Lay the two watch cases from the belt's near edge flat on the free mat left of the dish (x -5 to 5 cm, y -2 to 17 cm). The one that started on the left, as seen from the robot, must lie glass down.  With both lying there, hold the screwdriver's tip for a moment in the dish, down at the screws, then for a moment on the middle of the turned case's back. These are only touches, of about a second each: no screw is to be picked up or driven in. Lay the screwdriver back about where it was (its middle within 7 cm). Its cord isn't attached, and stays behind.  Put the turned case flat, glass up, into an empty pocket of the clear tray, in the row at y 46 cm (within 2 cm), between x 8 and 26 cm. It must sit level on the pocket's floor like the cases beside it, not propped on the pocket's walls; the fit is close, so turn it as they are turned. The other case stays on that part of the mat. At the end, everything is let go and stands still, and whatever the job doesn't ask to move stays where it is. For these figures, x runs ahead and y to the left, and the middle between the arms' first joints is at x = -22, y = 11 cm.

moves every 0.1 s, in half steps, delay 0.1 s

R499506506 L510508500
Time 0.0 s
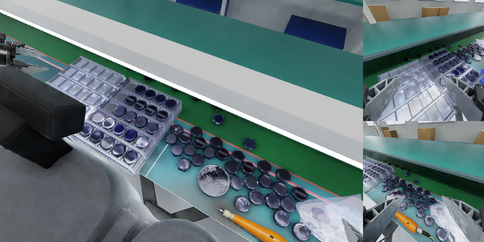C558 R596608257501558581600502498082e527562172 L381611380570559540550500413083e344550281

R495514511 L522516500
R491526523500496500500 L547530497
R488536532499494498500 L562540499500504500500
R483550543497492499500 L587556497499506498500
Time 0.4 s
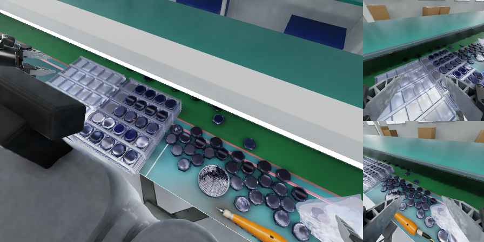C558 R595615262499559581600501500082e529562173 L390618381570560540550500413083e344552283

R479558551497492499500 L603566498499506498500
R478564556497490499500 L615574495499508498500
R474566558498490501500 L616576494499508498500
R476568560498490501500 L620574491499508498500
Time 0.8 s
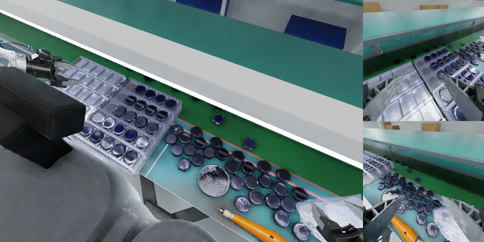C558 R591628272495560580600501505082e536564177 L412633381571560538547501412083e344556293

R476568560497490499500 L623570489499508498500
R476568560497490499500 L625560485499508498500
R474568558497490499500 L629552480497510499500
R476568557497490499500 L630542475497510499484
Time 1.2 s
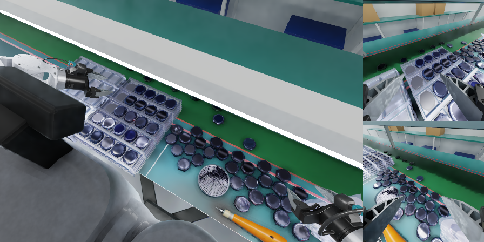C558 R587641282492562578599500510082e544566183 L433643380572559536544501410083e346561307

R477568559497488499500 L634532470499510498484
R477568562497490499500 L636526466499512498491
R478566563497490499500 L638522465497512499500
R476562565497490502500 L639520463497512499500
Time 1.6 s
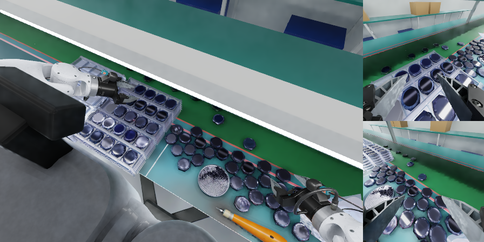C558 R583654294488563577599499516082e555567194 L460649376574559532540500408067e354568325

R478560568497492502500 L639516463499514498500
R479556572497494499500 L636518466499512498500
R478554575497494499500 L636520468500510500500
R478550575497494499500 L632528471500512500500
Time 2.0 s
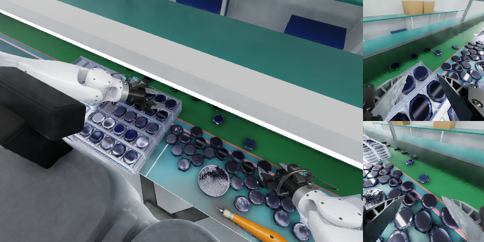C558 R581665308486563576598500519082e564569210 L487653370576559527534500406067e371576341

R482548573 L629534473499512498500
R484540562 L622546480500510500500
R484534552 L620552481500508500500
R489522537 L611556485500508500500
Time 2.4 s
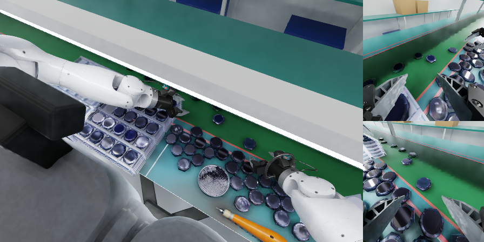C558 R578673322485564575598500520082e569572225 L515663366578559521526500404067e395587351

R492514527500496500500 L605558487499508498500
R498508511 L588552491500506500500
R498504504 L574544491500506500500
L552530494
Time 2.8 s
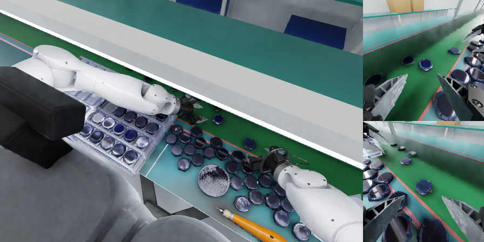C558 R578675324484564575598500521082e569574229 L530672365579559518522500403067e410594352

L534522496
L516510499
L505502497
hold
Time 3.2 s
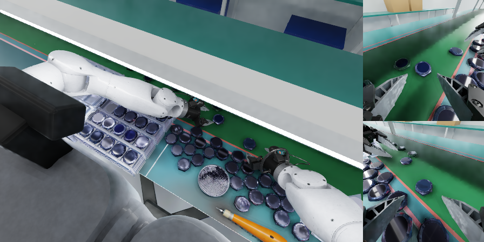C558 R577675324484564575598500522082e569574230 L534674365579559518522500402067e416596351

hold
R498502508500500500490 L507504500
R497506514500500500490 L514506503
R495514528500500500495 L528512503
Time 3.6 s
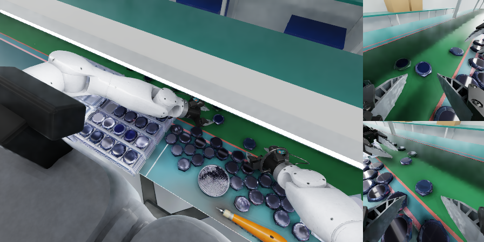C558 R577675326484564575598500522073e569575231 L536675365579559518522500402067e418597350

R493520539 L539518505
R488522542 L541522504
R488526539500500500500 L538522503
R492524527 L528522503
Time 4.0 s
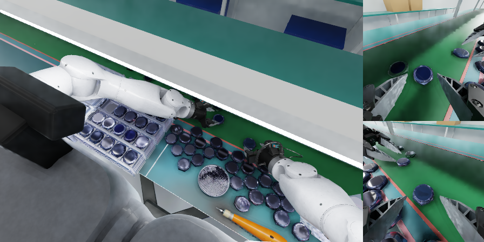C558 R576679333484564575598500521073e569578238 L543679366579559518522500402067e425599348

R492522517 L519518499
R497516509 L507514500
R499510506 L504510499
R499504503500502500460 L502506499500500500460
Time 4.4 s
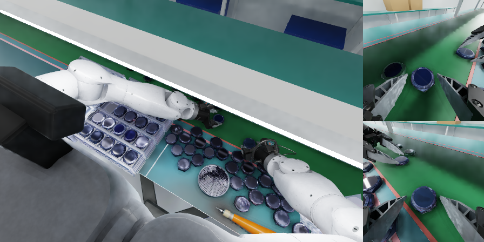C558 R575682336484564575598500521073e569580242 L545681367579559518522500402067e429601347

R500502500500502500460 L502502496500500500460
R499502498500500500460 L501502497500502500460
R500500500500500500460 L501502497500502500460
R500500500498500501460 L502500499500500500460
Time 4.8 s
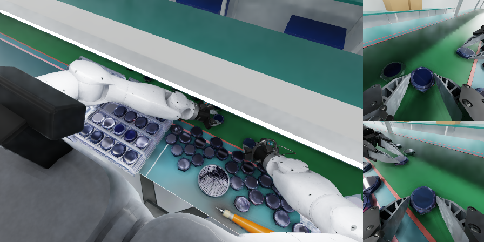C558 R575682336484564575598500520053e569580242 L546682367579558518522500402053e429601346

R500500500498500501460
hold
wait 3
R498496497 L497496495
R496492493 L494492492
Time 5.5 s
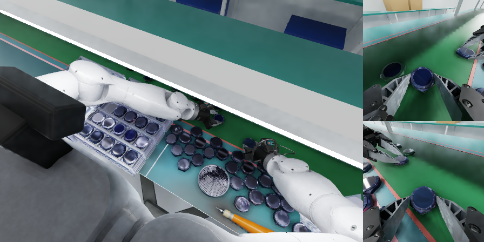C558 R575682336484564575598501521053e569580241 L546682366579559517522500402053e428601347

R490478478 L485476478494498499490
R485464464 L478462467489494495490
R475450445 L467446445480490489490
R464442433 L456440428471486486490
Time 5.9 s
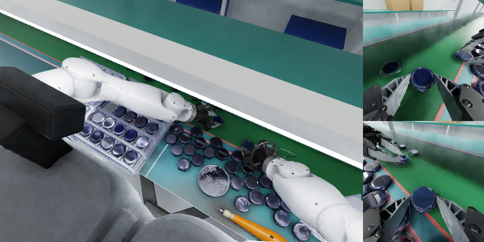C558 R570677329483565574598501522053e569576232 L541675359580557516526491404053e420600348

R446448428 L446436423459482482490
R433458430 L443432427451478478490
R412476439 L440432439447474475490
R399490448 L437434446444472475490
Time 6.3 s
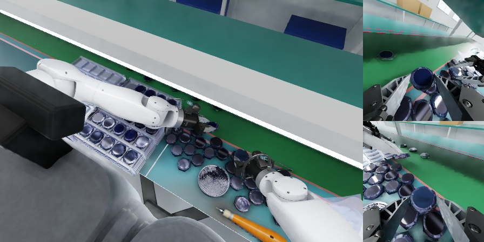C558 R556669315484565575598500521053e566571216 L531661343586549511536455418053e402601347

R385502452 L438438455444470475490
R381510450 L442442457442472474490
R380510451 L450456466442472474490
R378510452 L457468476443470476490
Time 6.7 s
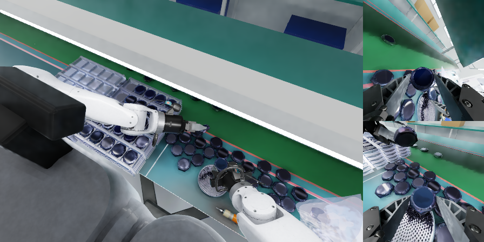C558 R530671305486564575598499520053e565572212 L519648334593535512537416460053e385603340

R376510453 L464482479443472476490
R374510453 L470488484443472476490
R389518457 L471492489443470476490
R403526464 L472490487443470476490
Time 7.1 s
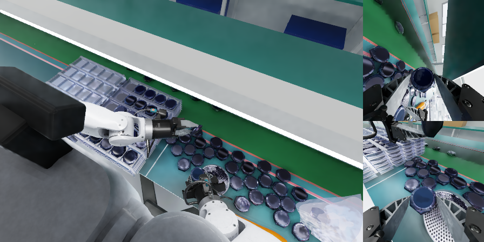C558 R509673297486564575598499519053e566578218 L513645331595524519523403507053e377606332

R435536476 L471494486443472476490
R458540485 L471492486442472474490
R481536493 L472494487448474477490
R490528500 L477494487453476481490
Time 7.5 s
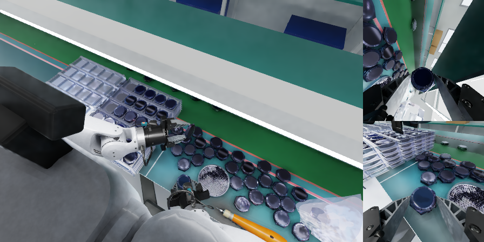C558 R502680294484565575598500520053e567584226 L508643329594517529503410543053e374609326

R498516501 L485494488467484486490
R500508500 L492494491479490490490
R500502500502500499518 L496496498489494495490
R501500502502500499518
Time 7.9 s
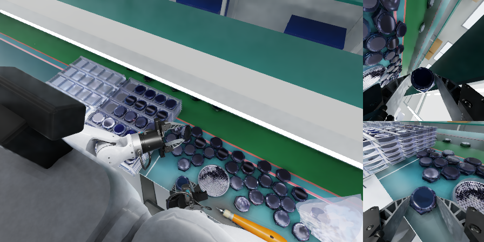C558 R502682294484564575598500521055e566586228 L505642327593516534492420559053e372611321

R501500502500500500515
hold
hold
hold
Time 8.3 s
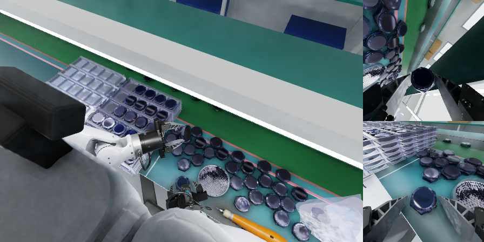C558 R502682294484564575598500521070e566586227 L506642327593516535492420559053e372611321

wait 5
R502492499
R501484497
R501466497501500504500
R503454498502500511500
R513442513506504523500
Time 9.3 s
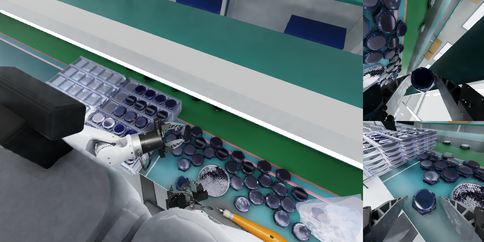C558 R502676293481563575597504522070e566582222 L506642327593516535492420559053e372611321

R518438524509506535500
R527434540513506544500
R530436547513506551500
R533436552514508553500
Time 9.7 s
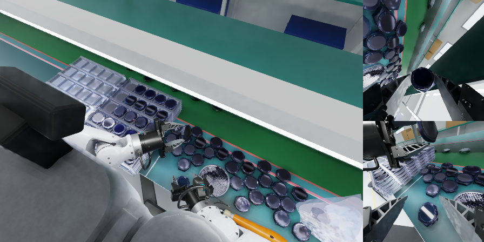C558 R504663300463548579591537520070e566575214 L506642327593516535492420559053e372611321

R529436550514506553500
R525438548514504553500
R524440549515504555500
R516446545513504551500
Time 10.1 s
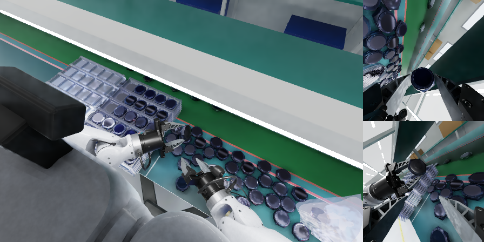C558 R509649310452521585569569521070e566574215 L506642327593516535492420559053e372611321

R511454538510502547500
R504470524507500532500
R501484516503500519500
R497494507502500511500
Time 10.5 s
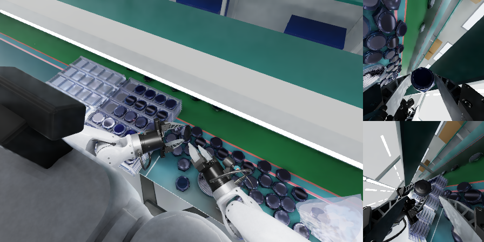C558 R512641316451504587550583524070e567577220 L506642327593516535492420559053e372611321

R496500501
R496502498
hold
hold
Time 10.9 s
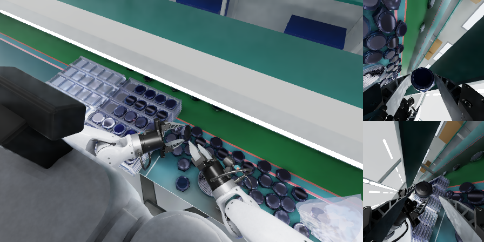C558 R511641317451502587549584525070e567578222 L506642327593516535492420559053e372611321

R495502503
R492502510
R485502525
R482502534
R477500537502498499500
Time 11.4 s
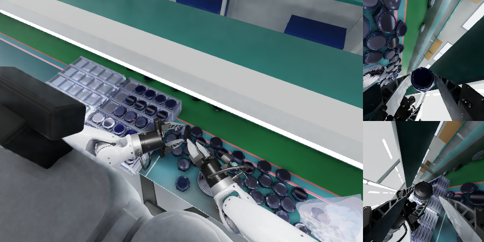C558 R509642321451502587549584525070e568579225 L506642327593516535492420559053e372612320

R475500538 Le495506486
R478500532 Le494506485
R482500524
R490502514
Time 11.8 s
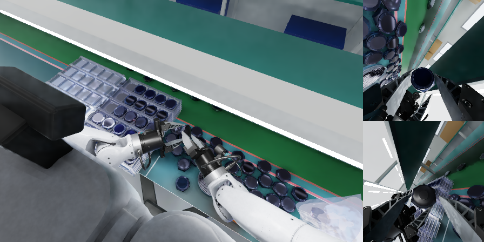C558 R505642327450502587549583526070e568582231 L505642327592516535492420559053e371612319

R494500509
R499502506500500500460
R501500502500500500460
R500500500500500500460
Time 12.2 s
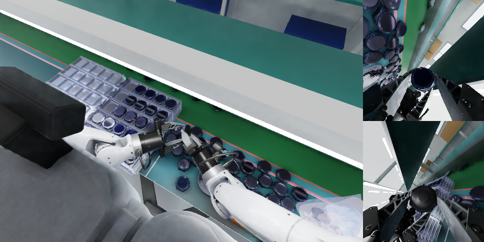C558 R505642328450502587549583526054e568582232 L506642327592516535492420559053e371612319

R500500500500500500460
R500500500500500500460
R500500500500500500460
L500502500500500500518
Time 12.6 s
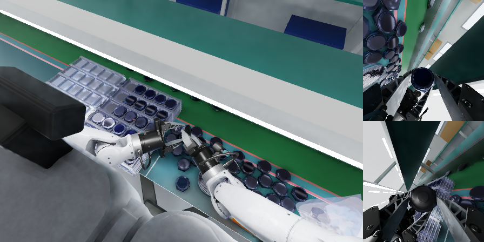C558 R505642328450502587549583526054e568582232 L506642327592516535492420559053e371612319

L500502500500500500518
L500502500500500500514
hold
hold
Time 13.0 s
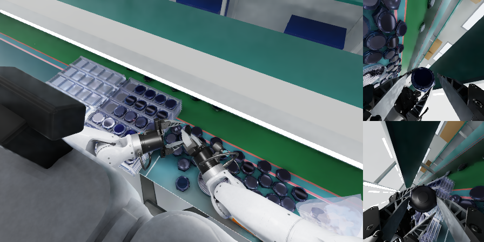C558 R505642328450502587549583526054e568582232 L506642327593516535492420559069e371612319

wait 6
R502500496 L493498497
R503500493 L487498495
R505500487501498497490 L474496491
R507502481 L465494488503502501500
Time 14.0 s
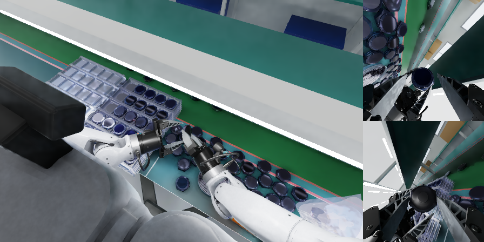C558 R505642327450502586550583527054e568582231 L502641326593515535491419558069e368609319

R501510477504488488490 L462494490515506504500
R491516477505480479490 L459496494526508506500
R485526481508472468490 L464496500540512509500
R475534481511462459490 L467498505551516511500
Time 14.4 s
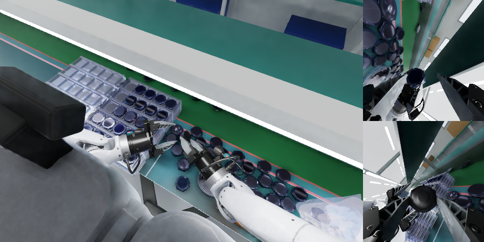C558 R502646322438508578556574537054e568580231 L496640324594512531497409542069e364603320

R472536483510458454490 L470496513556516511500
R470536484512458453490 L470498516558514511500
R468532485513458455490 L471498515562514509500
R467534484512458453490 L471500515562514509500
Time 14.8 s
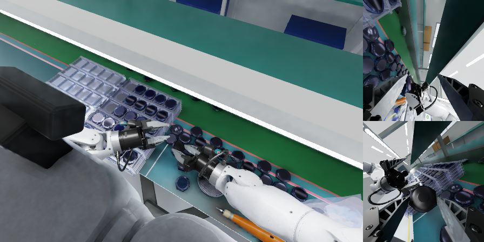C558 R495654317422526557562550561054e569578236 L490638326597506523506400500069e361595323

R465534485512456453490 L471498517561512507500
R464532483513456455490 L471496517559510506500
R463532484513456455490 L471496517561510505500
R462532483511456456490 L471496517562510502500
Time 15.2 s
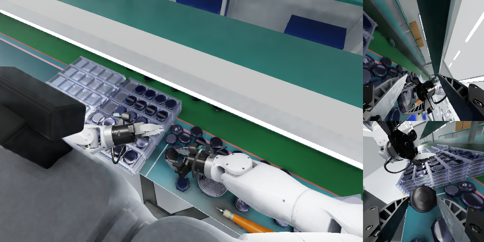C558 R489663312421551534551523583054e569574245 L484637328599501515508411455069e359589325

R462530483511456456490 L471496517562508502500
R463532481511456456490 L472496516562508502500
R468538485510462464490 L474496515557506498500
R472542487508470473490 L475496517551504497500
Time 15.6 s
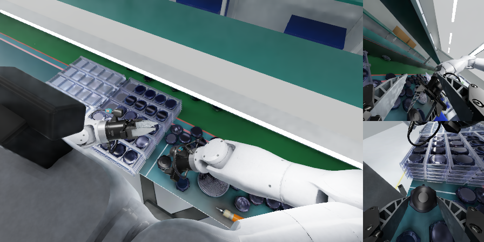C558 R482671308433572517528504596054e567573257 L479636329600495507503439420069e357585325

R483548490504482485490 L483498511536502500500
R488550493501492494490 L489496512524502500500
R497544495 L496496508512500499500
R497534495 L498498508
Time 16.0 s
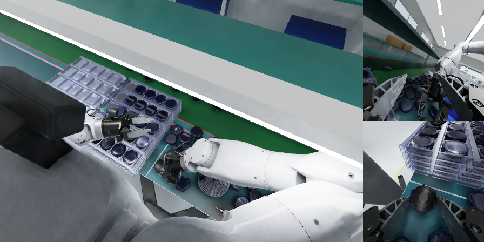C558 R480680307437576514521500598054e564575264 L476636331600494504501456410069e357584325

R498520497 L499498503
R499512498
R499504498500498500517
R502502499500498500517
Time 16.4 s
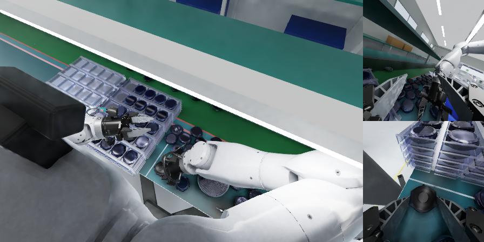C558 R480683307437576513521500598056e564578265 L476636331600493504501456410069e357584325

R502500499500500500514
hold
hold
hold
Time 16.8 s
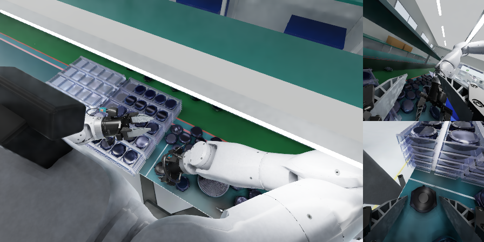C558 R480683307437576513521500598069e564577265 L476636331600493505501456410069e357584325

hold
R503494501
R503486501
R504472499
R507460500
R516454502
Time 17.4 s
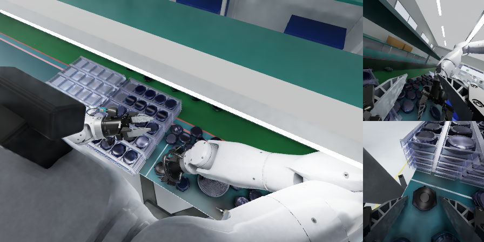C558 R481678306437577513520500598069e565575263 L476636331600493505501456410069e357584325

R520452501
R518462502
R516472502
R508486502
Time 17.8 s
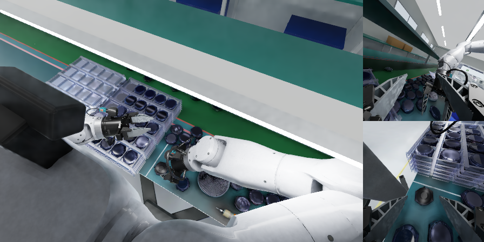C558 R484671306437576513520500598069e567570259 L476636331600493505501456410069e357584325

R503494501
hold
hold
hold
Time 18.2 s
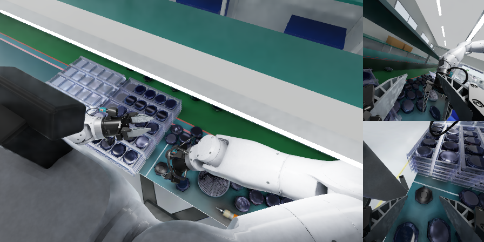C558 R484670306437576513520500598069e568569256 L476636331600493505501456410069e357584325

hold
R509500503e502498496
R536500510501504502500e506498477
R573498518504510502500e512498451
R613496517506514501500e514496425
R648496508507518500500e513496404
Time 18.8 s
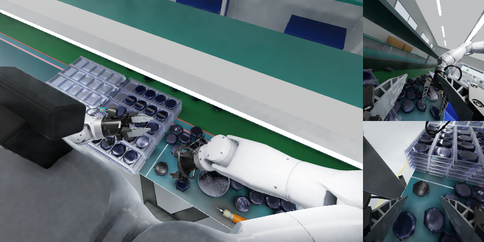C558 R497669307436575517524499597069e569569248 L476636331600493505501456410069e357584325

R675498488506520498500e506496387
R691498457504520495500e496498377
R697498424503520493500e486498372
R691500390500520493500e473498371
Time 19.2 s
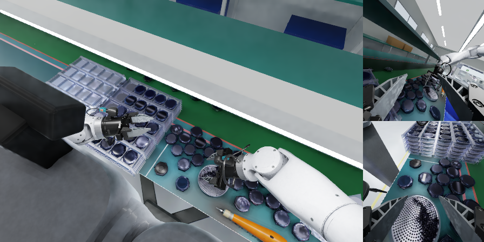C558 R537669296440576526535496594069e568568223 L476636331600493505501456410069e357584325

R674502360496520491500e463500375
R647502342493518490500e457500387
R615504335490516492500e453500402
R582506343489514495500e455502419
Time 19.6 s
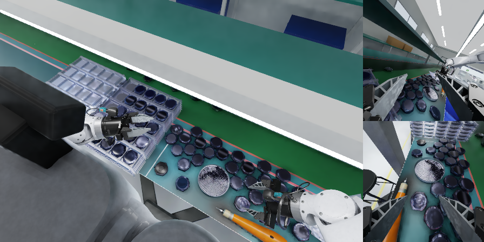C558 R562669268446580526542498591069e562568205 L476636331600493505501456410069e357584325

R555500385494512495500e462504441
R533498434498508497500e476502465
R513500469e491500487
R504500492
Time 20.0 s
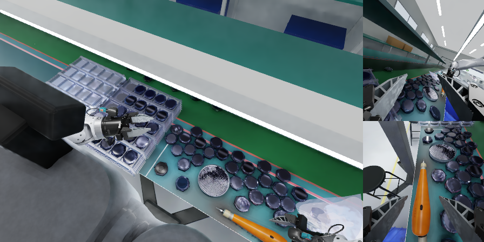C558 R569669251449582527547500588069e556569196 L476636331600493505501456410069e357584325

hold
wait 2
R499506503
R495512503
R489524502
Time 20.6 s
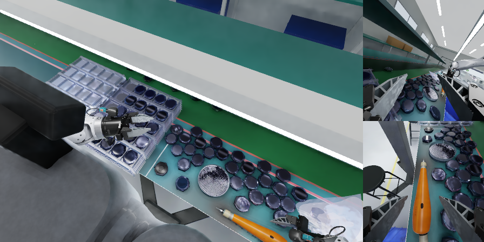C558 R569671252449582528547499588069e557569197 L476636331600493505501456410069e357584325

R484534501
R481540501
R484542501
R487536499
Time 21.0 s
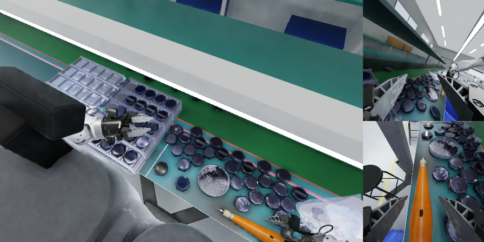C558 R566678254449582528548499588069e560569200 L476636331600493505501456410069e357584325

R491530497
R495520496
R496512498
R497506499499500498460
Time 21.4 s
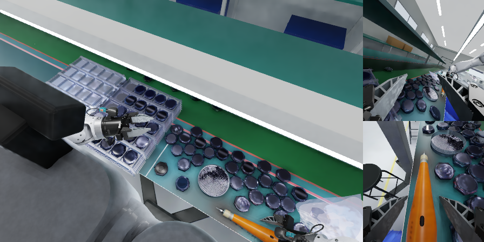C558 R566681253449582527547500588069e561569203 L476636331600493505501456410069e357584325

R499504498500500500460
R499500498500500500460
R499502498500500500461
R500500500500500500461
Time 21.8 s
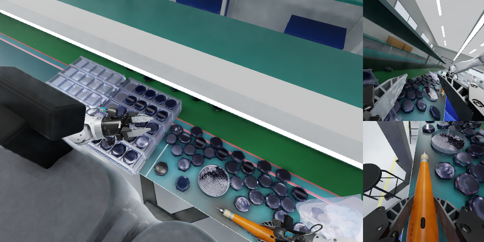C558 R565681253449582527547500588040e561569204 L476636331600493505501456410069e357584325

R500500500500500500461
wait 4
R500490500
R500478500
R501456509
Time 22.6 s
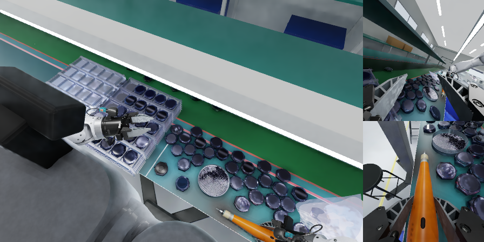C558 R565679252449582526547501588040e559569200 L476636331600493505501456410069e357584325

R501438516502500496490
R503432537505496487490
R502432552507492478490
R498440572506486469490
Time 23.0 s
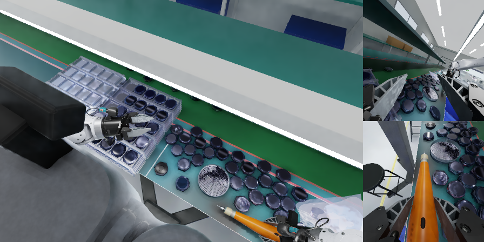C558 R565667259458588523542496591040e555569193 L476636331600493505501456410069e357584325

R496448583506480462490
R492450592508478458490
R492452592507478457490
R491452593507476457490
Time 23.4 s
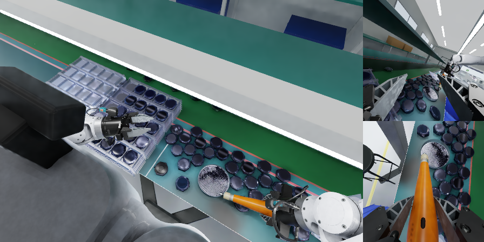C558 R565659273480596521528485595040e554569193 L476636331600493505501456410069e357584325

R489452594507474457490
R490458589505476461490
R490466582504478463490
R491486562504482473490
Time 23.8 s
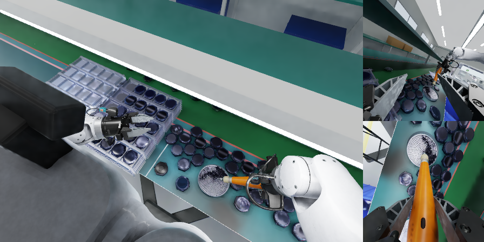C558 R564651291508597523506477597040e560568202 L476636331600493505501456410069e357584325

R489502544503488483490
R497518521502494492490
R497526507
R503522498
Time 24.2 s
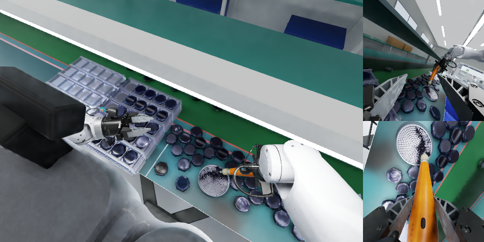C558 R564655295512596524501476597040e563567207 L476636331600493505501456410069e357584325

R504514499
R504506502
R503504501
hold
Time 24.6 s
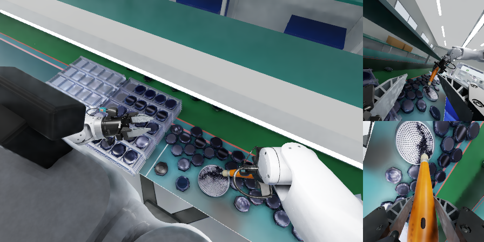C558 R564656295512596524501476597040e564567207 L476636331600493505501456410069e357584325

hold
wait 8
R500492500
R500484500
R495468506
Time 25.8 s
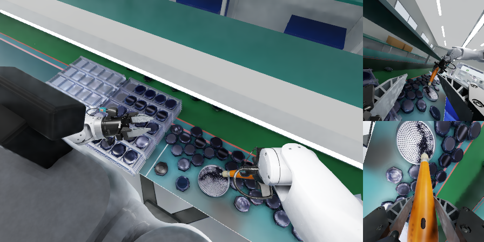C558 R564656294512596523501477597040e563567207 L476636331600493505501456410069e357584325

R489456512500496500490
R464458522502488499490
R444464531502484499490
R410480539500476500490
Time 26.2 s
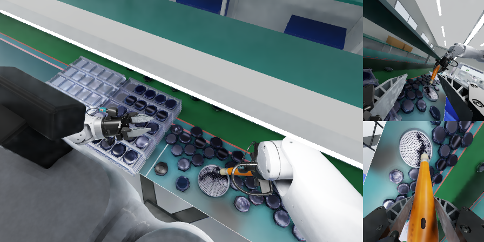C558 R558649297511597523495478597040e564566210 L476636331600493505501456410069e357584325

R393490549502468499490
R378496549500464500490
R378500544498466501490
R376500545498464501490
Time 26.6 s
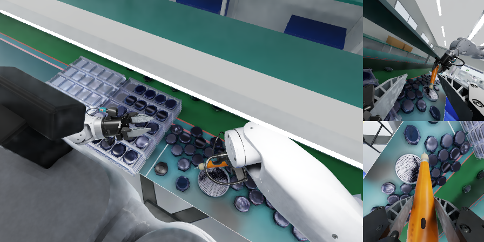C558 R533648307505597525472478593040e569564229 L476636331600493505501456410069e357584325

R376500545500464500490
R384504543500468500490
R394508536498470501490
R424516527498478501490
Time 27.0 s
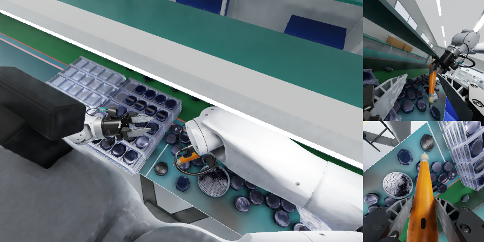C558 R512649315500597525454478586040e569564249 L476636331600493505501456410069e357584325

R447524519500484500490
R477528509500492500490
R492528503
R501520502
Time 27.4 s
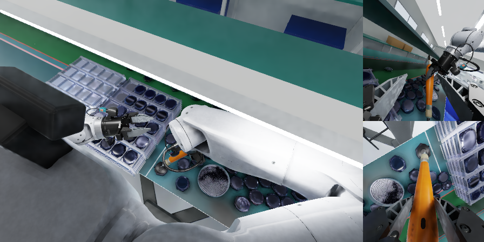C558 R508654316499597525450478584040e568565257 L476636331600493505501456410069e357584325

R500512500
R501506502
hold
hold
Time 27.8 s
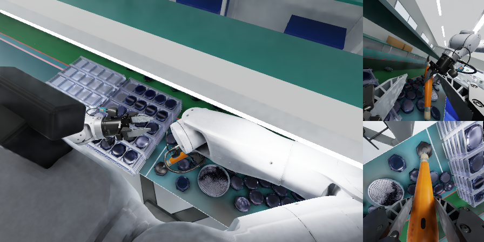C558 R508656316499597524449478583040e567566258 L476636331600493505501456410069e357584325

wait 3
R498502501
R500504500
R500504500
R500504500
hold
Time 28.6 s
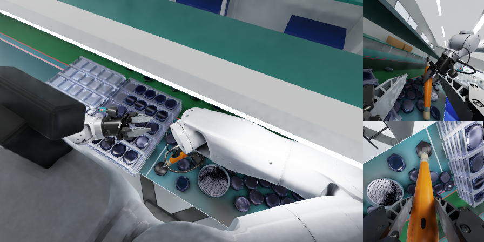C558 R508656317499597525449478583040e567567258 L476636331600493505501456410069e357584325

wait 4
R501504497
R502504499
R499504498
R499504498
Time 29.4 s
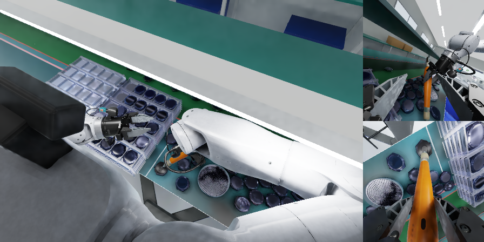C558 R508657317499597525449478583040e567567258 L476636331600493505501456410069e357584325

hold
hold
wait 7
R499492498
R499486498
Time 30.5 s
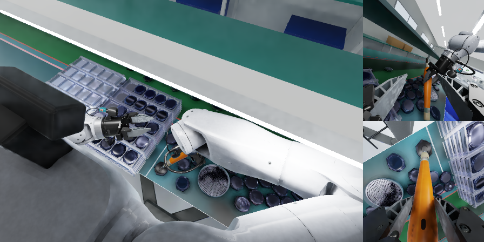C558 R508657316498597524449479584040e568567257 L476636331600493505501456410069e357584325

R511472498500504500490
R522464497501510502490
R549468484501520504490
R572476468497528507490
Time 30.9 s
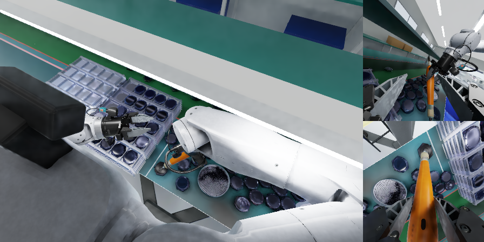C558 R512652313498597522455479587040e569565249 L476636331600493505501456410069e357584325

R597488454495540511490
R611496446495546513490
R618498442495548513490
R620498442495548511490
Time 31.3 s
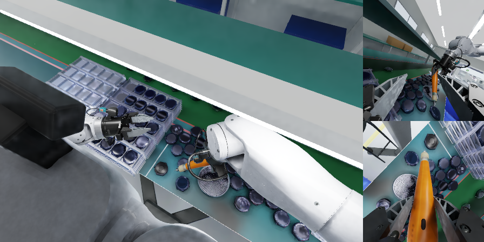C558 R531652302494598518482481597040e569565226 L476636331600493505501456410069e357584325

R614504437495546513490
R607508433494546516490
R590520422495542521490
R574530413498536526490
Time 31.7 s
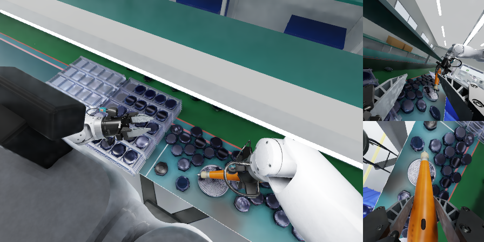C558 R550654288486598516513486598040e562567206 L476636331600493505501456410069e357584325

R558544400497530531490
R549550394499528534490
R545554392499528534490
R544556393496528534490
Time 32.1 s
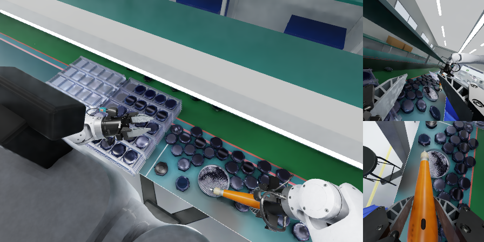C558 R560665266462590521535493593040e556568195 L476636331600493505501456410069e357584325

R537558412496522527490
R531560428497516521490
R518554459499510513490
R513552477496504505490
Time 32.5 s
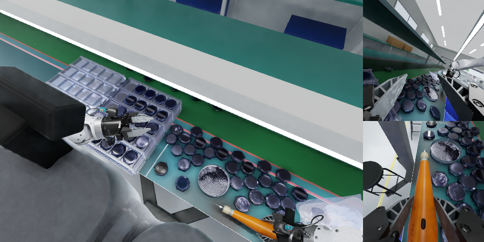C558 R565676254453585525545499589040e557568197 L476636331600493505501456410069e357584325

R503538493
R501530497
R500516500
R500508500
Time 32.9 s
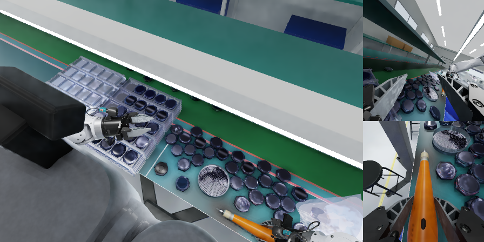C558 R565681253452585523545501589040e560568201 L476636331600493505501456410069e357584325

R501502502502502499529
R501502502502502499529
R501500502500500500524
R502500499500500500506
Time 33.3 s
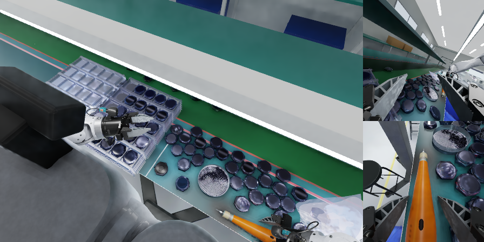C558 R565682253452584524545500589067e561568202 L476636331600493505501456410069e357584325

hold
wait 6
R500494500
R500486500
R494474509
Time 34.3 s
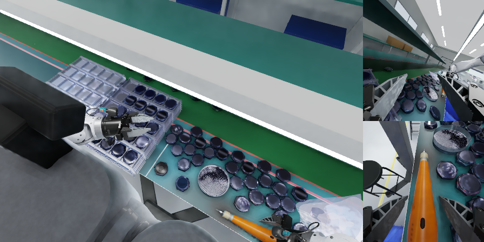C558 R565681253452584524545500589068e560568200 L476636331600493505501456410069e357584325

R488466515500502500500
R473462531503506501500
R460460544503508501500
R438464559504510502500
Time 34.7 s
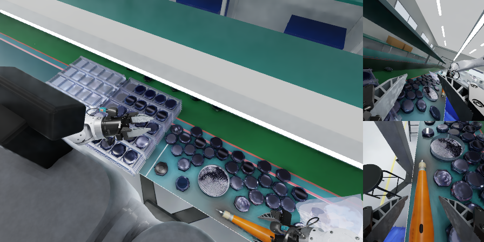C558 R560674257453585525549501587068e556568196 L476636331600493505501456410069e357584325

R425468570504514502500
R408476582504516502500
R399480590505516504500
R389486582504516507500
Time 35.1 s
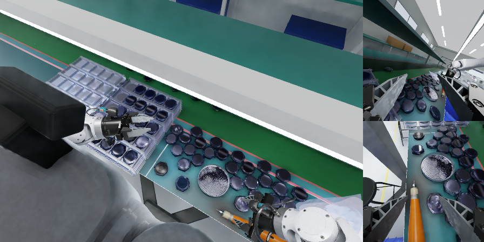C558 R543669273456584533560500580068e555568194 L476636331600493505501456410069e357584325

R386490577503518505500
R380496565503522505500
R372500558504524507500
R366508545504526507500
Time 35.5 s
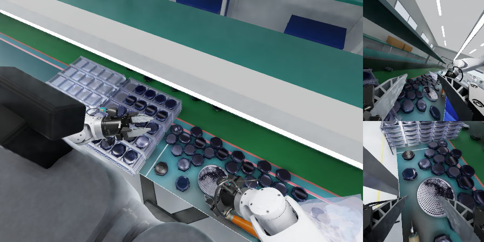C558 R522669289462581545575498566068e560569203 L476636331600493505501456410069e357584325

R362512538503526505500
R361514527501524509500
R362514521501522509500
R379514514500516507500
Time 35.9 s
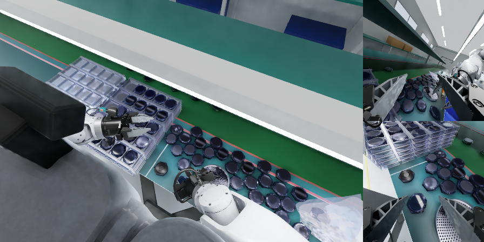C558 R500671299474578557590497544068e567575224 L476636331600493505501456410069e357584325

R390510509500510507500
R425506507502508506500
R442502503500504507500
R472502502
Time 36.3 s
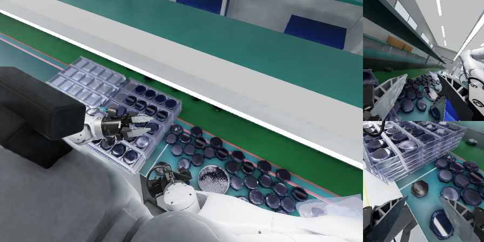C558 R485673301477577559593500537068e567585241 L476636331600493505501456410069e357584325

R486500500
hold
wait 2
R496504505
R496510508
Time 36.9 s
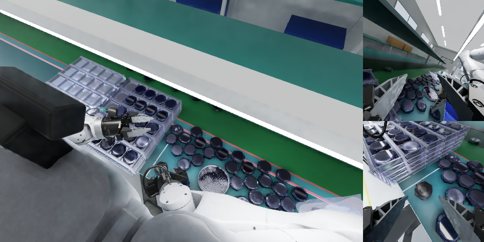C558 R483673301476577559593500537068e566588245 L476636331600493505501456410069e357584325

R491520516
R489528522
R488532525502502499500
R487532523
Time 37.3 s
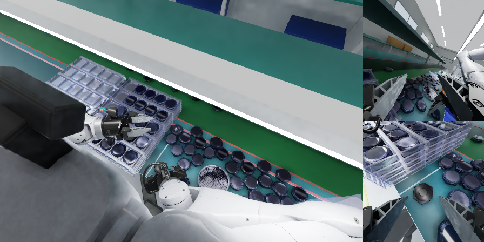C558 R482678305477576560593500536068e565591248 L476636331600493505501456410069e357584325

R487528513
R492522510
R493514504
R497508502
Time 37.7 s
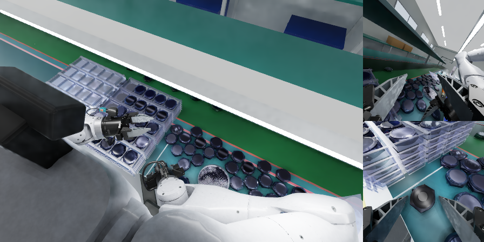C558 R481683308477577560593499536068e562595251 L476636331600493505501456410069e357584325

R498504501498500501460
R498500501498500501460
R498498501500500500460
R498500501500498500460
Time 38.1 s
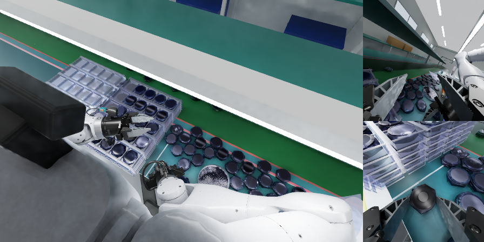C558 R481683308477577560593500536053e562595252 L476636331600493505501456410069e357584325

R497500499500498500460
R500498500500500500460
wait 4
R500492500
R500484500
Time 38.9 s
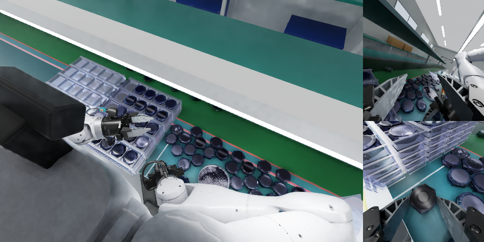C558 R480683307476577559593500537053e563594251 L476636331600493505501456410069e357584325

R502468506500502507490
R504456509500502514490
R509448520499504530490
R514444527496508541490
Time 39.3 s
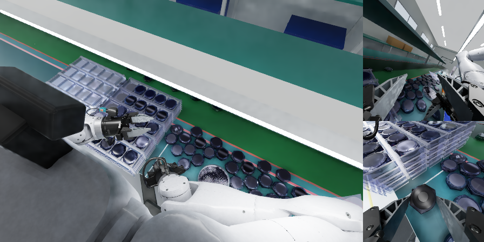C558 R479675308466574558592514536053e565589247 L476636331600493505501456410069e357584325

R525444536497512548490
R523444538495510557490
R530448540495512557490
R529448543495512557490
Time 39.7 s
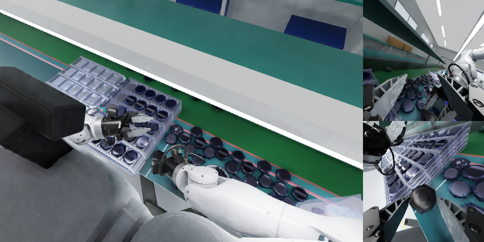C558 R481663315442558557580553529053e568582238 L476636331600493505501456410069e357584325

R524450539496510558490
R524452539496512558490
R520454533492510559490
R514454532492508559490
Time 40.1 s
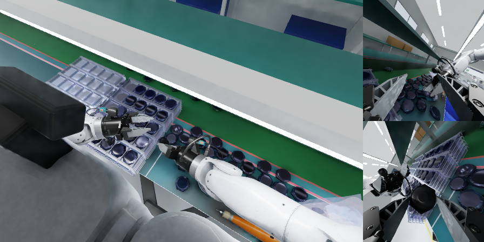C558 R485649323425526561545587520053e568583237 L476636331600493505501456410069e357584325

R512454533494508559490
R511456531494508559490
R509460528494508555490
R505464525493506551490
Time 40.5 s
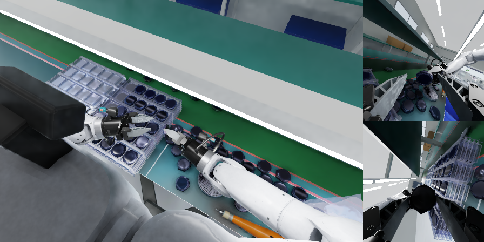C558 R488640329424498565510598515053e567587240 L476636331600493505501456410069e357584325

R502476518495502535490
R501486512497502521490
R501492504498502511490
hold
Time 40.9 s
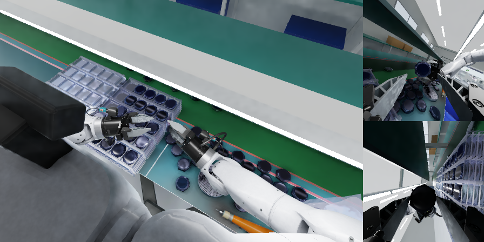C558 R489636332426486566492599512053e565591242 L476636331600493505501456410069e357584325

hold
hold
L507498500
L513498501
L529496500
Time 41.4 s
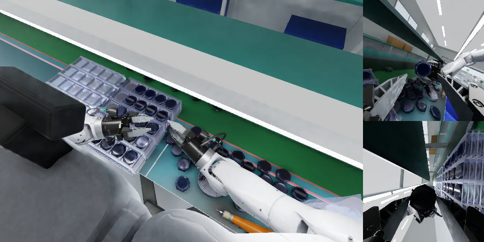C558 R489636332426486566492599512053e565591242 L477636331600494505502456410069e358585326

L539496500
L546494500499502496500
L546494500
L537496501
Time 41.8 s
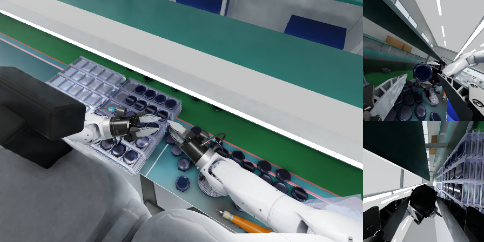C558 R488636332426486566492599512053e565591242 L485636331600493504501455411069e360590326

L530496501
L518498502
L510498500
L504500502
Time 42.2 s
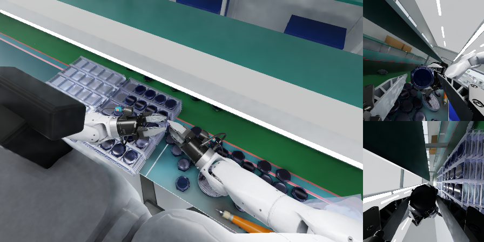C558 R488636332426486566492599512053e565591242 L489635331600492504500455410069e362593327

hold
L501500502500500500460
L502500499500500500460
L502500499500500500460
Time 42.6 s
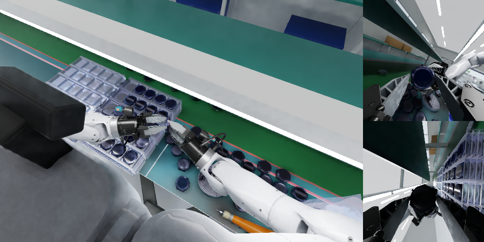C558 R489636332426486566492599512053e565591242 L489635331600492504500455410054e362593327

L501500502500500500460
L500500500500500500460
L500500500500500500460
hold
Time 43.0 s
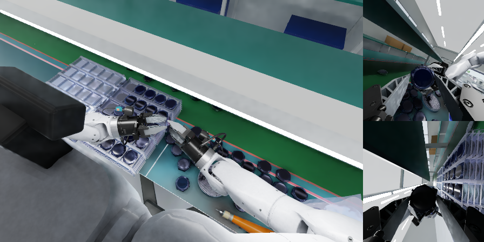C558 R489636332427486566492599512053e565591242 L489635331600492504500455410054e362593327

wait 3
R500500500500500500518
R498500501500500500518
R500502500500500500515
R500502500
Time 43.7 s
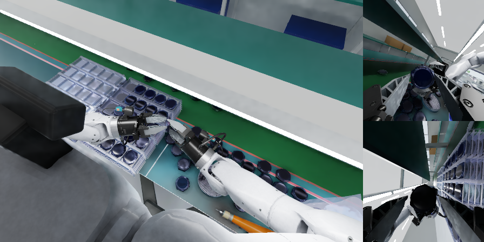C558 R488635332426486566492599512070e565591242 L489635331600492504500455410054e362593327

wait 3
R505502497 L494500499
R508502494 L487500499
R517504486502500499500 L472502502501502502490
R523506480502500496500 L462504504502502506490
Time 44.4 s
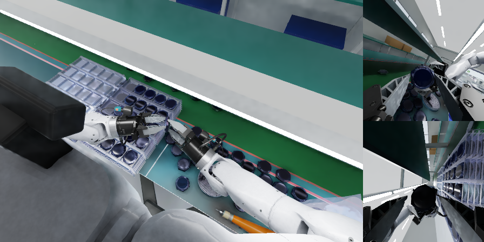C558 R490636330426486566492599513070e566590240 L486635332600493503500456410054e360588327

R527508479505500487500 L444510517508508516490
R529506478510500479500 L430512526516516523490
R531502481514500471500 L422514548524522535490
R529504483515500465500 L417518559529526543490
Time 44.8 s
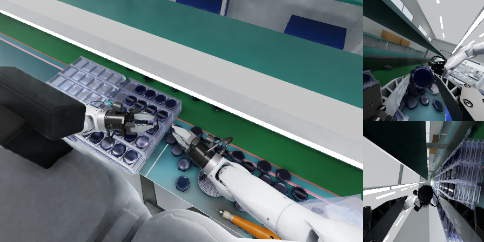C558 R494638326424492564506598519070e567587236 L474639335599510491495463407054e356578326

R530500484517500464500 L413514568532526544490
R530500484517500464500 L413512568532526544490
R532500483517502464500 L413512568532526544490
R532500483517502464500 L413512568531526542490
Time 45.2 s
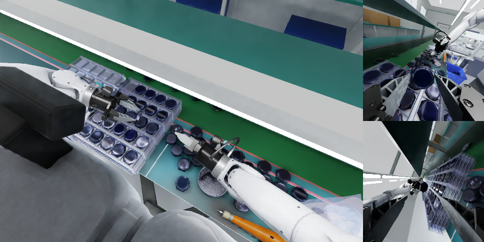C558 R499639322423505564531590531070e568581230 L455643347586545477484481403054e353566324

R530500484515500465500 L413514568531528542490
R530500484518500466500 L416516569531528542490
R530498484518500466500 L419524569531526542490
R529500483515500465500 L420532567530526540490
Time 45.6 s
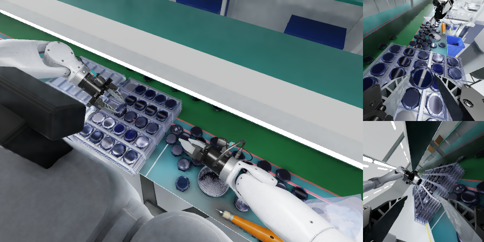C558 R505640318425518564555572543070e567576221 L434650361557578475464496407054e353565324

R529498483517500464500 L427534559525524536490
R529500483517502464500 L433536555522522533490
R530500484517502464500 L455526540516516523490
R529500483518500466500 L474516525510510515490
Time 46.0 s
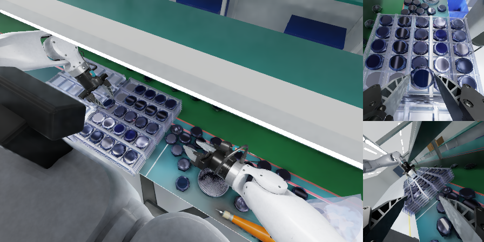C558 R510641314431530566571549551070e566572213 L421657371534592480451500413054e355568326

R529498483518500466500 L489508512504506507490
R529500483517500464500
R528498484517500464500
R528498484518502466500
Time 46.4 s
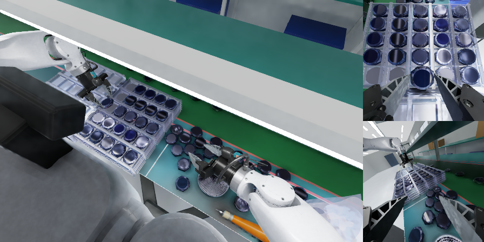C558 R516642310440538570579521557070e562569206 L420657372532593481450500413054e355570327

R526498485516502470500
R524500486513500472500
R518498490510500479500
R513496494508502487500
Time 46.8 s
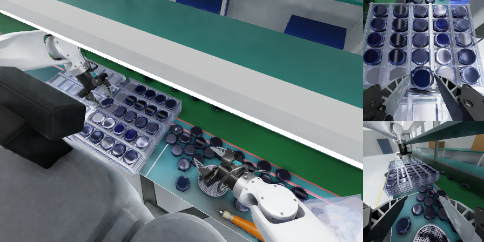C558 R519642308446542573581503558070e560567201 L420657372533593481450500413054e355570327

R508496497504502495500
hold
hold
hold
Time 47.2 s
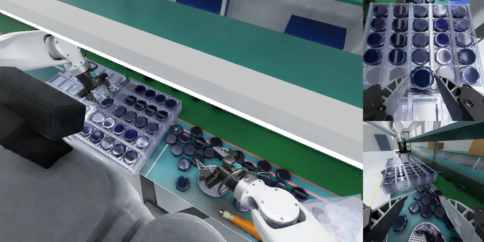C558 R520642307448542574582500557070e559566199 L420657372533593481450500414054e356570327

hold
L500504500
L503508501
L504516499
L504522499
L502524499
L502522499
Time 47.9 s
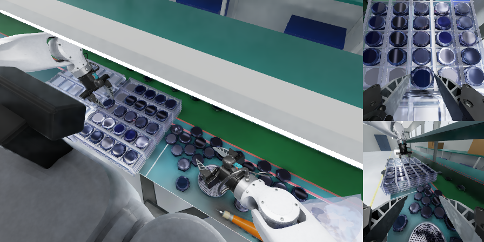C558 R520642307448542574582500557070e559566199 L421660373533593481450500414054e356572328

L499516498
L496510501
L494508502503500505490
L494506499504500509490
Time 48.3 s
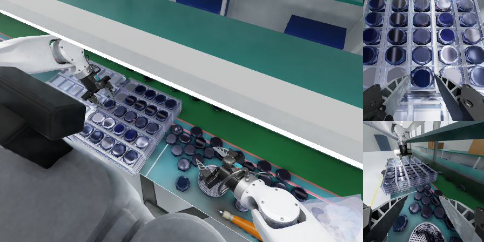C558 R520642307448542574582500557070e559566199 L421663373531593482450500414054e357573329

L498504497506500513490
L499504498510500518490
L499506498510500518490
L501504497508500516490
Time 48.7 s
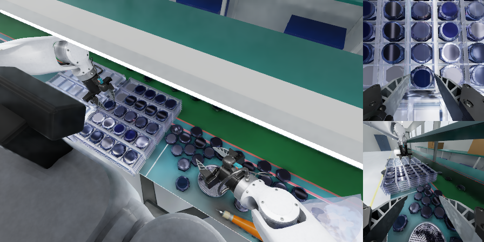C558 R520642307448542574582500557070e559566199 L421664373521597488450500414054e357573329

L501504497508500512490
L501504497504500507490
hold
hold
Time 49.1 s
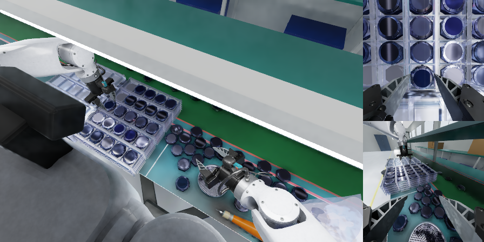C558 R520642307448542574582500557070e559566199 L421664373516598491450500414054e357574329

hold
hold
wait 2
L499502498498500501514
L499502498498500501505
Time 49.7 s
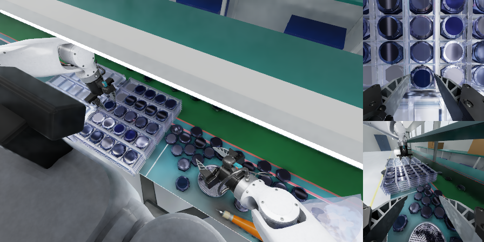C558 R520642307448542574582500557070e559566199 L421664373515598492450500414055e358574330

hold
hold
hold
L499498498
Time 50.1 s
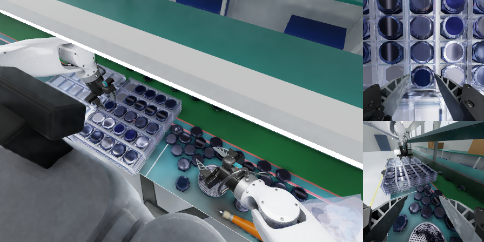C558 R520642307448542574582500557070e559566199 L421664373515598491450500414056e357574329

L499496498
L498484497
L495474496
L489460495503500501513
L488446501504500499512
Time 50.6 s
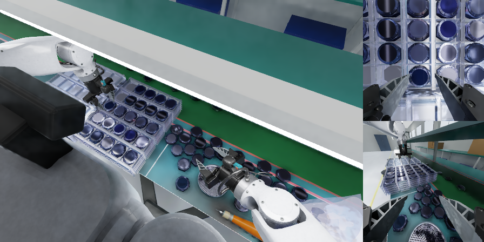C558 R520642307448542574582500557070e559566199 L420660371515598490450498414062e356571328

L484442498504500499507
L483444500
L487458502
L493470504
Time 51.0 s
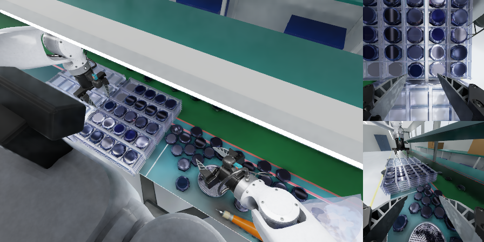C558 R520642307448542574582500557070e559566199 L416650369514599490450499413069e354565325

L499482506
L500490507
L502494506
L503496508
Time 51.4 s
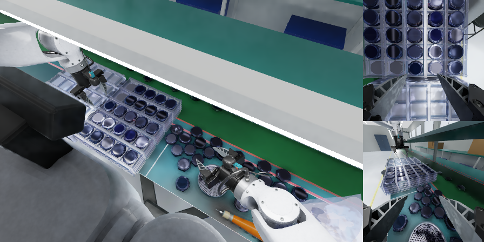C558 R520642307448542574582500557070e559566199 L416648369514599491450499413069e353564324

L503496508
L503496508
L502496506
L501498504
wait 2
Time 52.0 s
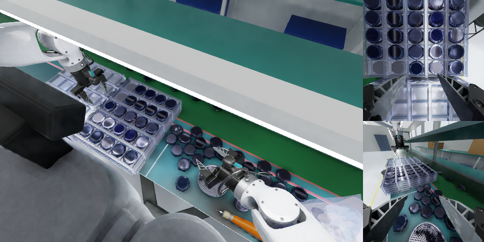C558 R520642307448542574582500557070e559566199 L416648370515599491450500413069e353564324

hold
hold
hold
hold
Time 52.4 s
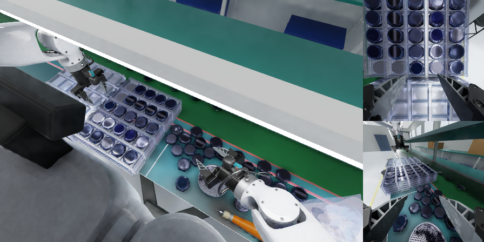C558 R520642307448542574582500557070e559566199 L416648370515599492450500413069e353564324

hold
hold
hold
hold
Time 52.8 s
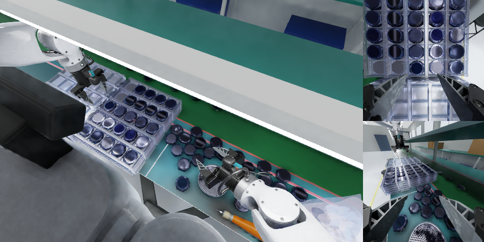C558 R520642307448542574582500557070e559566199 L416648370515599492450500413069e353564324

hold
hold
hold
hold
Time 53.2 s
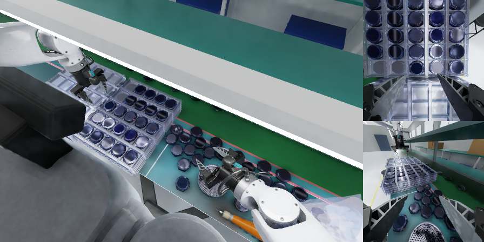C558 R520642307448542574582500557070e559566199 L416648370515599492450500413069e353564324

done
